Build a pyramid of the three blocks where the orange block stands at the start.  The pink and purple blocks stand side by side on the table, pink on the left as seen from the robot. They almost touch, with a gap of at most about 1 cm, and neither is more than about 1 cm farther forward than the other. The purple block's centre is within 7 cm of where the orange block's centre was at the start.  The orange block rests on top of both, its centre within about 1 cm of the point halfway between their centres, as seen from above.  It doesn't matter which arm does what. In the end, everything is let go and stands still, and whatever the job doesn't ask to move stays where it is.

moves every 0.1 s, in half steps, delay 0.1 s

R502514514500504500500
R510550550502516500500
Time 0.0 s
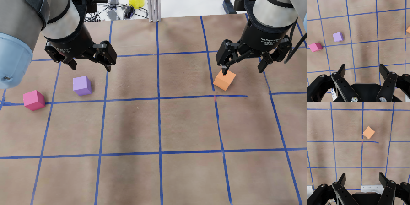C566 R553615320500600494600500505086 L455612325500600510600501492087

R521604598504534498500
R537668646504554498500
R552728681506572498500
R547694648504560498500
R557724649506568498500
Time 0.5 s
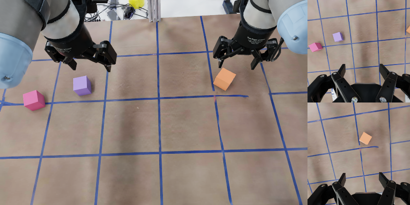C566 R557635339500600496598499482086 L455612325500600510600501492087

R543666602504550498500
R551696604504558498500
R557712597504560500500
R559716589506560500500
R551684568504552500500
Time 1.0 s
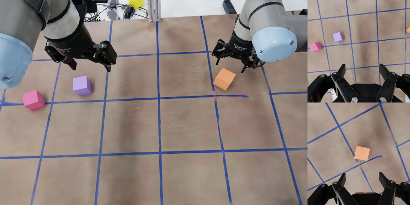C566 R565665355500600498588499453086 L455612325500600510600501492087

R536630544504536500500
R522578524502522500500
R512542512500512500500
R506520504
R502510502
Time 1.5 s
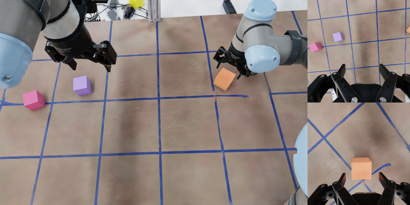C566 R569681361500600499580500440086 L455612325500600510600501492087

R502504500
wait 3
L498508506
L488526526502498500500
L473558554504494500500
L455596584506490498500
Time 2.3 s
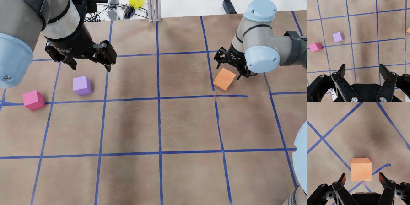C566 R569681361500600499580500440086 L454615327500599511600501493087

L433634611508486498500
L411668627510482498500
L391694633512480498500
L409656603510484498500
L397668595510482500500
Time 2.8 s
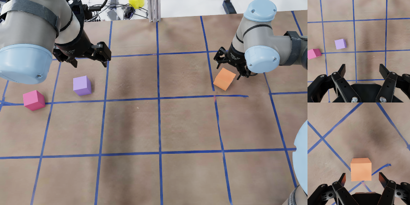C566 R569681361500600499580500440086 L443636344500599515600500501087

L387676585512480500500
L373692577512478500500
L365700567514478500500
L366692549512480500500
L378672533512482500500
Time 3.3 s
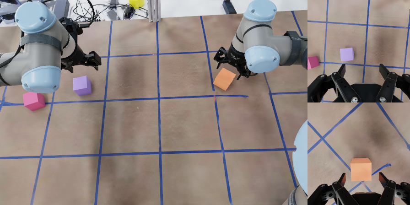C566 R569681361500600499580500440086 L425663356498598521599500511087

L398642519510484502500
L424604509506488502500
L450568504504492500500
L470540500
L484520500
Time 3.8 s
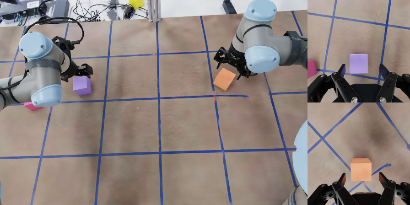C566 R569681361500600499580500440086 L413680358496597525598500518087

L494510500
L498506500
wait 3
R498512500 L498514498
R498524500 L498526498
R498536500 L498536498
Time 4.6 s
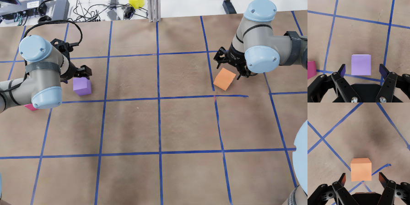C566 R569682361500600499580500440086 L412682358496597525598499518087

R498542498 L496542498500502500500
R498546498 L498544498
R498548498 L498546500
R498548498 L500548500
R498548498 L500548500
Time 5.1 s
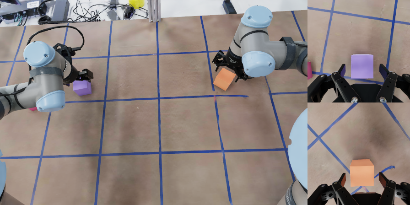C566 R569688361500600499580500440086 L412688358496597525598499518087

R498538498500498500460 L500538500500500500460
R498528498500498500460 L500528500500500500460
R500520498500498500460 L500518500500500500460
R500514498 L500512500
R500508498500500500460 L500506500500500500460
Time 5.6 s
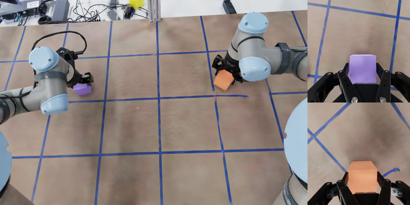C566 R569692361500600500580500440059 L412693358496597525598499518055

R500504498500500500460 L500502500500500500460
R500490498500500500460 L500488500500500500460
R500476498500500500460 L500474500500500500460
R500464498500500500460 L500464500500500500460
R500458498 L500456500
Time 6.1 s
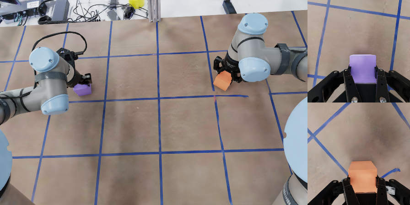C566 R569692361500600499580500440056 L412692358496597525598499518053

R500452500 L500450502
R500452500 L500450502
R500450500 L500448502
R500452500 L498450502
R500462500 L498460502
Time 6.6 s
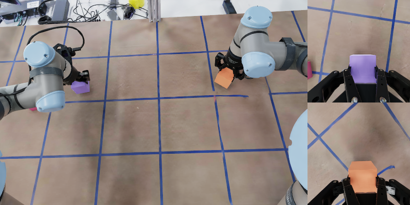C566 R569685361500600500580500440056 L412685358496597525598499517053

R500474500 L498472502
R500484500 L500482502
R500490500 L500488504
R500494500 L500492504
L500494504
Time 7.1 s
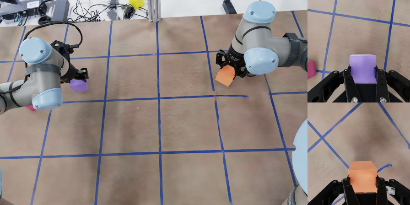C566 R569682361500600500580500440056 L411683358496597525598499518053

L500494502
L500494502
L500496502
L500496502
L500496502
L500496502
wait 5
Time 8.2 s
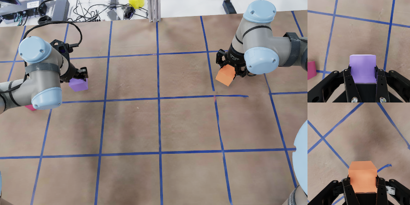C566 R569682361500600500580500440056 L411682358496597525598499517053

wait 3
R504498502
R518494504500492500490
R540488508500484500490
R568480513500474500490
R594470517500464500490
R618462519500456500490
R636456517500448500490
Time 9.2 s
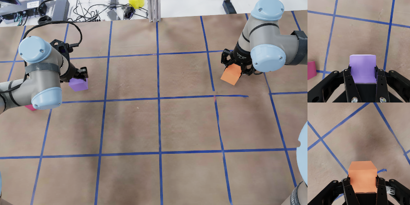C566 R578680362500600499587500450056 L411682358496597525598499517053

R650452515502444500490
R658448512502440500490
R660448506502440500490
R656448501502440500490
R646452495500444500490
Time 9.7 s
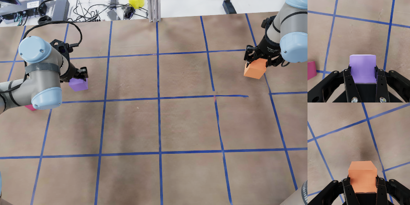C566 R602673364500600499598500481056 L411682358496597525598499517053

R630456493500450500490
R608462493500458500490
R580470493500470500490
R554478497502480500490
R532486498502488500490
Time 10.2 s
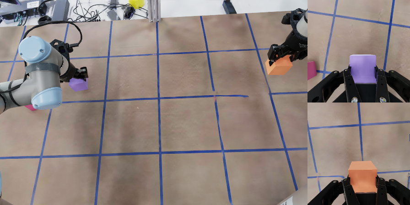C566 R617669363500600499600500501056 L411682358496597525598499517053

R516490500
R508492500
R504492502
R502494502
R502494502
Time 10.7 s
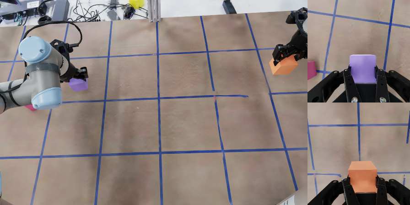C566 R619668362500600499600500503056 L411682358496597525598499517053

R502496502
R502496502
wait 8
L508500506500504500490
L530498522500512500490
L566496547498526500490
L611494577498544502490
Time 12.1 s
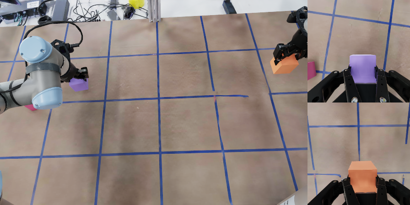C566 R619667363500600500600500503056 L413682359497597525599499515053

L661492602496562502490
L715492618496578502490
L681494594498566500490
L721494594498576500490
L763496589498586500490
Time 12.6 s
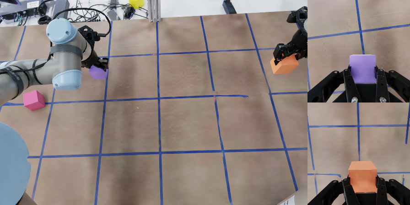C566 R619667363500600500600500503056 L442681375505597523598500478053

L719496568498570500490
L767498561498584500490
L702500540498562500490
L754502528500576500490
L804504511500588498490
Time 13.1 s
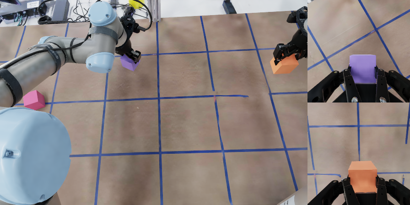C566 R619667363500600500600500503056 L473681384512597519584500446053

L754502502500574498490
L794504481500584498490
L718504478500562498490
L754506456500572498490
L779508433502580498490
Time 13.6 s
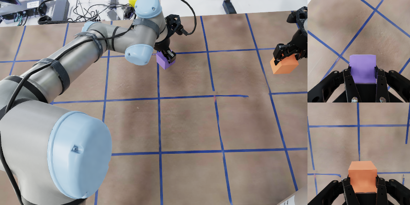C566 R619667363500600500600500503056 L513682383519597512557499418053

L729508440502566498490
L743508418502570498490
L737510406502570496490
L731510396502568496490
L705510398500562496490
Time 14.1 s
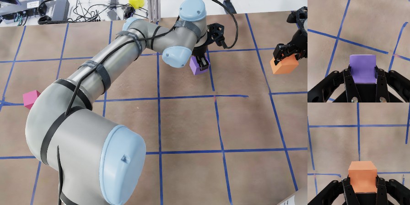C566 R619667363500600500600500503056 L550683372524597505523499403053

L657508415500548498490
L605504441500532498490
L560502465500518498490
L532500480500508498490
L516500490
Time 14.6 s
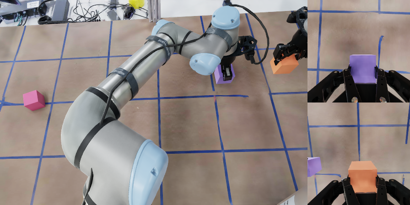C566 R619667363500600500600500503056 L569684362525597500503499400053

L508500496
L504498498
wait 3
L502512500
L502524500
L502536500
L502540498
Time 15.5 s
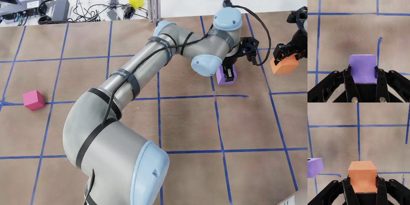C566 R619667363500600500600500503056 L570686361526597500503499400053

L502538498
L500534498
L500528500
L500524500
L500520500500502500535
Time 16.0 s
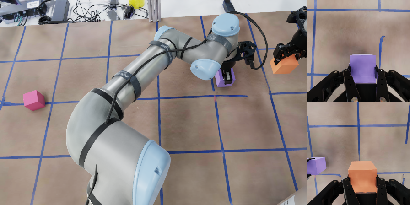C566 R619667363500600500600500503056 L570690361526597500503499400053

L500516500500502500535
L500510500500500502535
L500504500500500502535
L500490500500500502525
L500476500500500500510
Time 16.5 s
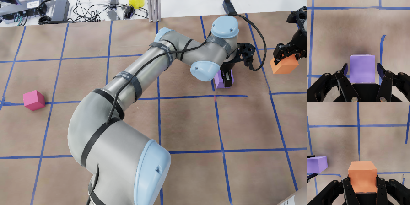C566 R619667363500600500600500503056 L570692361526597500503499400087

L500464500
L500458500
L500448502
L500446502
L500444502
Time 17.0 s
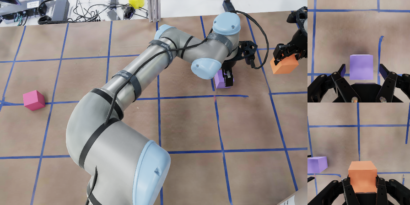C566 R619667363500600500600500503056 L570687361526597500503499400087

L500446502
L500458502
L500470502
L500480502
L500486502
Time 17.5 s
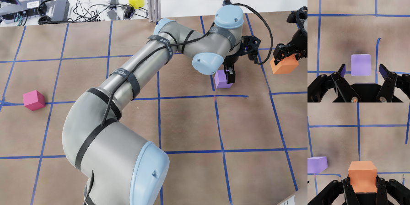C566 R619667363500600500600500503056 L570682361526597500503499400087

L500490502
L500494502
hold
hold
hold
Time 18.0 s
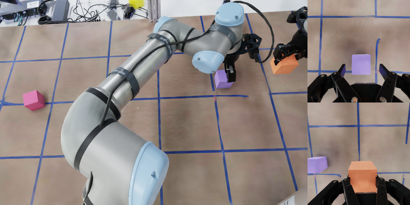C566 R619667363500600500600500503056 L570680361526597500503499400087

L500504500
L500504500
L500504500
L500504500
L500504500
L500504500
L488504508
L452502530500498502500
L395500563
L323498598498494502500
L247490630498492502500
L281490608498492502500
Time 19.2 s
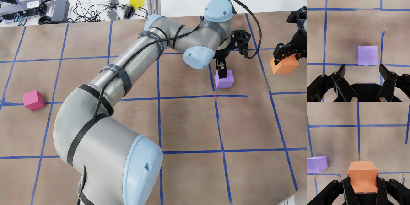C566 R619667363500600500600500503056 L556681370525597500504499400087

L225490615498490500500
L291492582500492500500
L223492587500490500500
L283492562500492500500
L205492563498490500500
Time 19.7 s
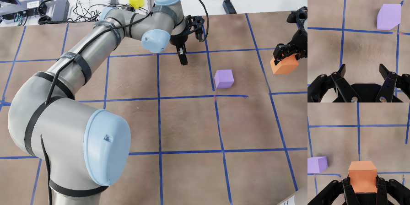C566 R619667363500600500600500503056 L518680386525597501509498400087

L270492544498492500500
L190492537498490498500
L258494522498492498500
L182494505500488498500
L254494498500490498500
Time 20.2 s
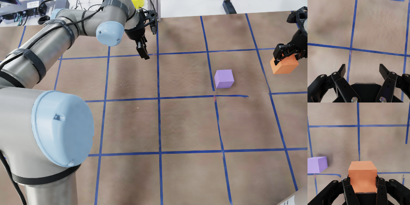C566 R619667363500600500600500503056 L478680392525597501513497401087

L186496473500488496500
L260496472500490498500
L201498441500488496500
L272498448500490496500
L223500413500488494500
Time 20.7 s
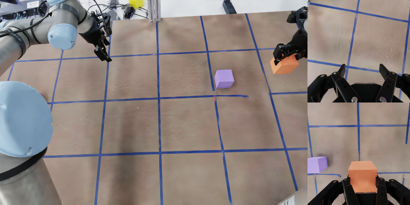C566 R619667363500600500600500503056 L436680388527596502519497402087

L291498428500490496500
L251500394502488494500
L313500414502492496500
L283502380504490496500
L271504352504488494500
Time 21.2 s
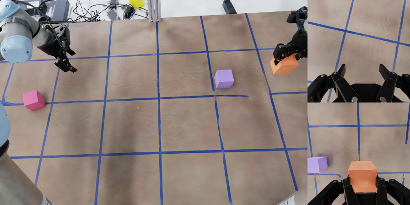C566 R619667363500600500600500503056 L402680376529596504524497403087

L317504374504490496500
L319506356504488494500
L337506352504488494500
L349506351504488494500
L373506363504488496500
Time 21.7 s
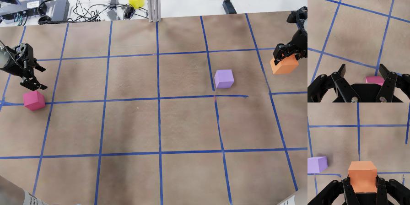C566 R619667363500600500600500503056 L373681355531595508530498405087

L407504393504492496500
L443502427504494498500
L468502458
L486500478
L494500490
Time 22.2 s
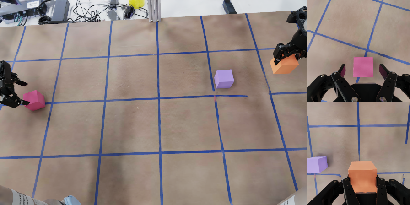C566 R619667363500600500600500503056 L361682342532594511534499406087

L498498494
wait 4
L502510500
L502524500
L502536500
L502542500
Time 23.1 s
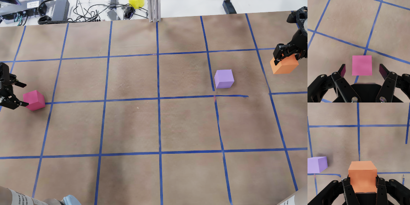C566 R619667363500600500600500503056 L361683341532594512534500406087

L502546500
L502548500
L502550500
L502550500
L502540500498500500460
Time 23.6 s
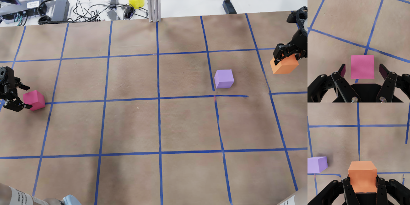C566 R619667363500600500600500503056 L361689341532594512534500406087

L502530500498500500460
L502522500498500500460
L502516500
L502510500500500500460
L502506500500500500460
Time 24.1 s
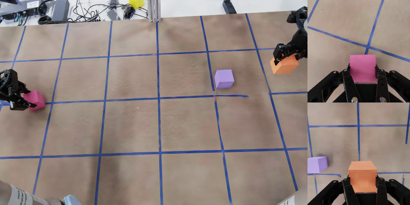C566 R619667363500600500600500503056 L361693341532594511534500406053

L500492500500500500460
L500478500500500500460
L500466500500500500460
L500460500
L500454502
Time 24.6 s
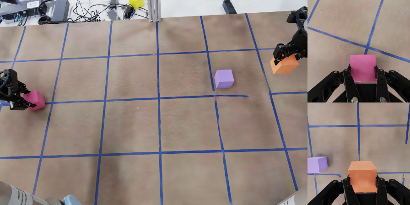C566 R619667363500600500600500503056 L362690341532594511534500406053

L500452502
L498452502
L498454502
L498464502
L498476502
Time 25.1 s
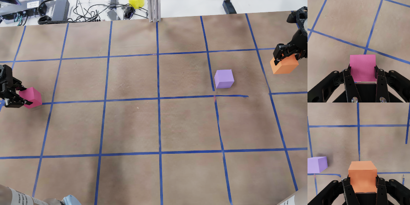C566 R619667363500600500600500503056 L362684341532594511534500406053

L498486502
L498492502
L498496502
hold
hold
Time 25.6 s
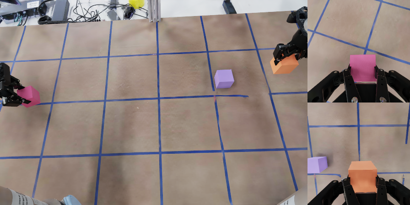C566 R619667363500600500600500503056 L361682341532594511534500406053

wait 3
L510502506
L532500530498502500490
L569500565498506502490
L621500605498510502490
L681500642496514504490
L746500668498516504490
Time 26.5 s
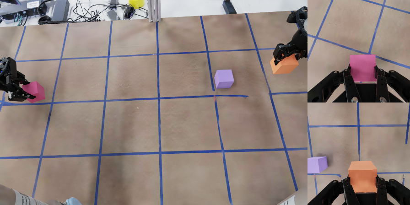C566 R619667363500600500600500503056 L371681350532594510531499405053

L709502636498514504490
L763502643498514502490
L701504600498510502490
L767504607500514502490
L709504576500510502490
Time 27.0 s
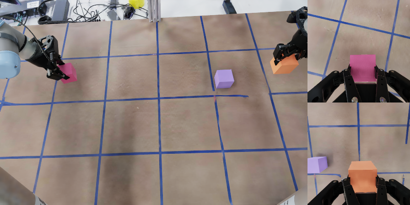C566 R619667363500600500600500503056 L405681371531595507524499403053

L789504581500514502490
L727504556500512500490
L812506553500514500490
L744506534500512500490
L824508519500514500490
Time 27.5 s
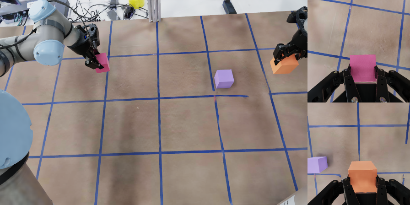C566 R619667363500600500600500503056 L444682382530595505518499402053

L752506508500510500490
L824508485500514498490
L750508482500510498490
L812510455500512498490
L738508458500510498490
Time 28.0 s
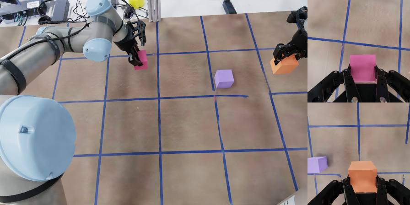C566 R619667363500600500600500503056 L486682382531595503512499401053

L787510433500512498490
L717508442500508498490
L751508418500510496490
L757510402500510496490
L705508418500508496490
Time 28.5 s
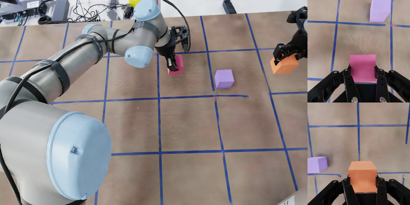C566 R619667363500600500600500503056 L524683373533595502506500400053

L689508416500508498490
L643508431500506498490
L598506451
L560506469
L532504482
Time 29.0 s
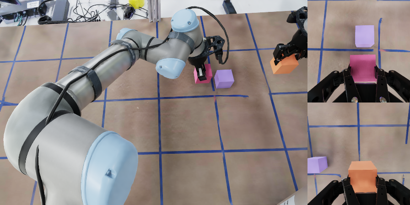C566 R619667363500600500600500503056 L547683362534594501503500400053

L516504490
L508504494
L504504496
L502504498
hold
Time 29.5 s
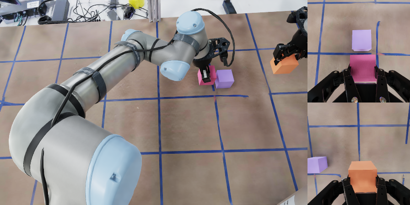C566 R619667363500600500600500503056 L550684361534594501503500400053

hold
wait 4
L506510502
L512520502
L518530502
L524534500
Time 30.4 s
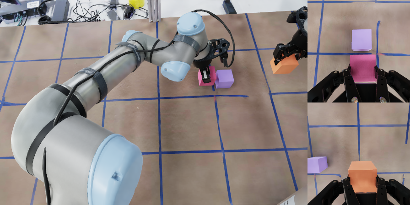C566 R619667363500600500600500503056 L550686361534594500503499400053

L522530500
L518528500
L512526500
L508522500
L506520500
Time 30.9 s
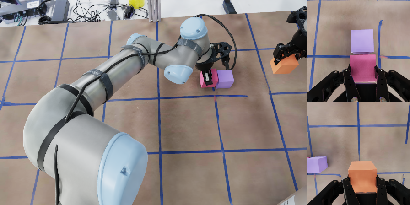C566 R619667363500600500600500503056 L553690361534594500503499400053

L504514500500500500534
L502510500500500500534
L502504500500500500534
L502500500500500500534
L502486500500500500525
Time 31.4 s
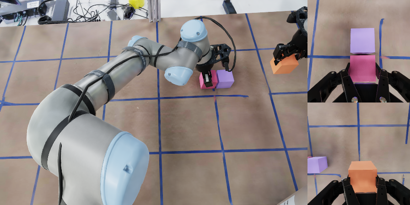C566 R619667363500600500600500503056 L553692361534594500503499400077

L502474500500500500510
L502464498
L502456498
L502448500
L502446500
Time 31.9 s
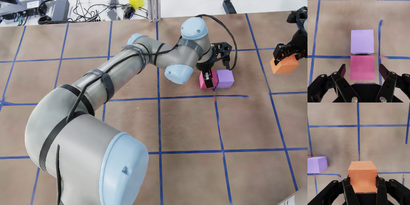C566 R619667363500600500600500503056 L553689361534594500503499400087

L502446500
L502448500
L502458500
L502470500
L502480500
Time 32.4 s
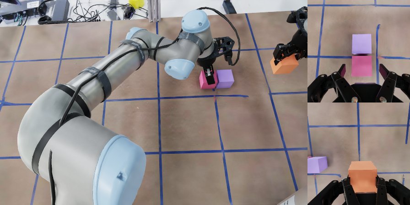C566 R619667363500600500600500503056 L553682361534594500503499400087

L502486500
L502490500
L502492500
L500494500
hold
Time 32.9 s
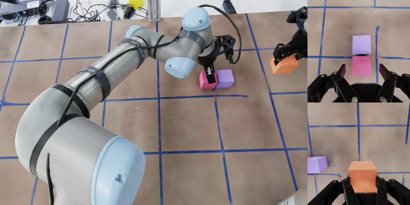C566 R619667363500600500600500503056 L553681361534594500503499400087

hold
hold
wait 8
L484498500
L438492497
L380482491
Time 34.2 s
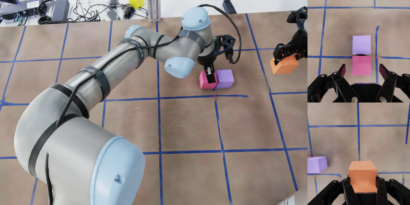C566 R619667363500600500600500503056 L552681361534594500503499400087

L322472478
L288468464
L286470452
L322478450
L376484461
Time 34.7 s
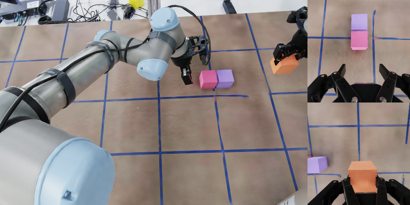C566 R619667363500600500600500503056 L524677357534594500503499400087

L426490473
L462494486
L482496492
L494498496
L498498498
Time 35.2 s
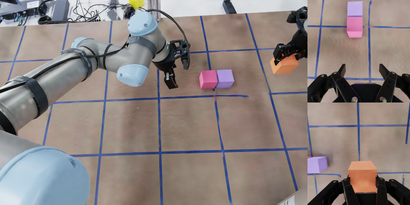C566 R619667363500600500600500503056 L515676354534594500503499400087

hold
hold
L504498502
L504498502
L504498502
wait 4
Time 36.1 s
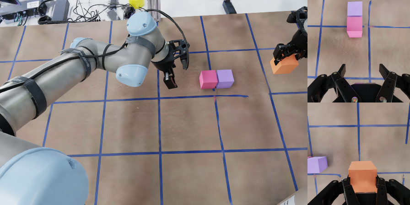C566 R619667363500600500600500503056 L515676354534594501503500400087

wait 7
R464502504
R378504513
R266508516
R282506514
R214508501
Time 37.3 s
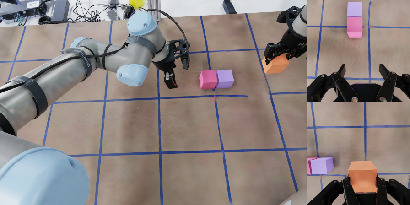C566 R603668364500600500600500503056 L515676354534594500503499400086

R282506494
R254506480
R284506474
R336506476
R392504481
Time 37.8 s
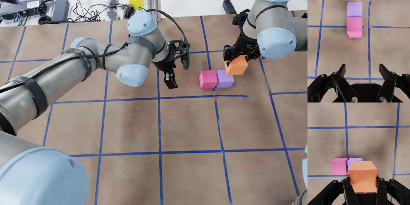C566 R568668363500600500600500503056 L515676354534594500503499400087

R440504487
R472502494
R488502498
R494502498
hold
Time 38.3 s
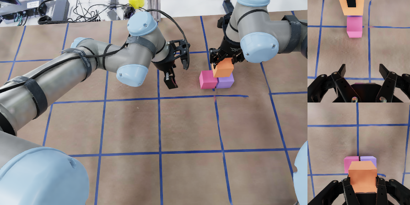C566 R561669361500600500600500503056 L515676354534594500503499400086

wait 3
R500512500
R500524500
R500536500
R500538500
R500536500
R500532500
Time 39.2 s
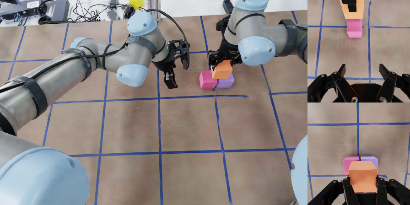C566 R560673361500600500600500503056 L515676354534594500503499400087

R500526500
R500522500
R500516500500500500530
R500512500500500500530
R500506500500500500530
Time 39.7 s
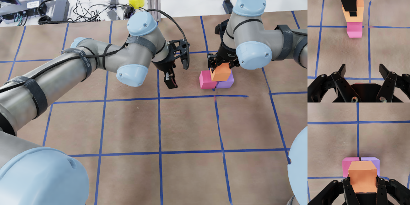C566 R560676361500600500600500503056 L515676354534594500503499400087

R500502502500500500530
R500488502500500500528
R500474502500500500512
R500462500
R500458502
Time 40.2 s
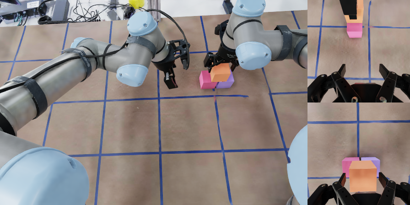C566 R560676361500600499600500503086 L515676354534594500503499400086

R500452502
R500450502
R500448502
R500452502
R500450500
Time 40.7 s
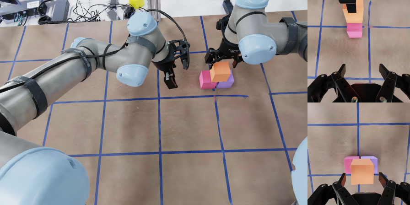C566 R560669361500600499600500503086 L515676354534594500503499400087

R500450500
R500448500
R500452502
R500462502
R500474502
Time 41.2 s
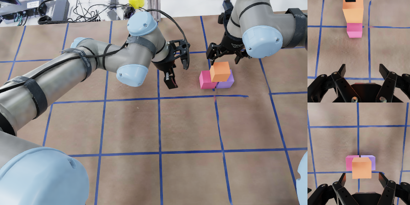C566 R560662361500600499600500503086 L515676354534594500503499400086

R500484502
R500488502
R500492500
R500496500
hold
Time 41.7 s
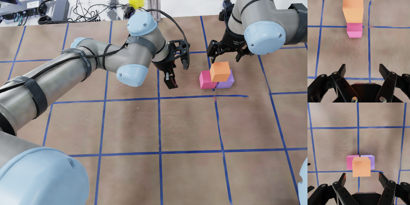C566 R560660361500600500600500503086 L515676354534594500503499400087

hold
hold
hold
hold
hold
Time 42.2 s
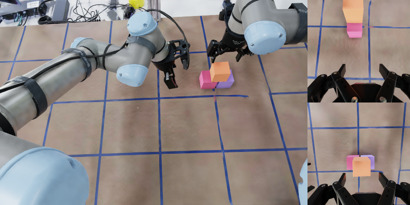C566 R560660361500600500600500503086 L515676354534594500503499400086

hold
hold
hold
hold
hold
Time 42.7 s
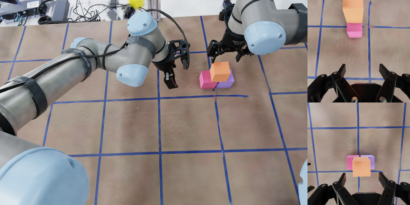C566 R560660361500600500600500503086 L515676354534594500503499400087

hold
hold
hold
hold
hold
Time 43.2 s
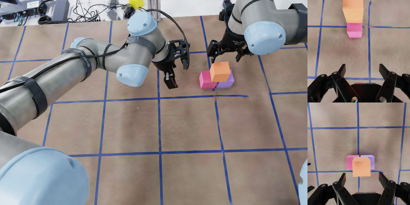C566 R560660361500600500600500503086 L515676354534594500503499400087

done
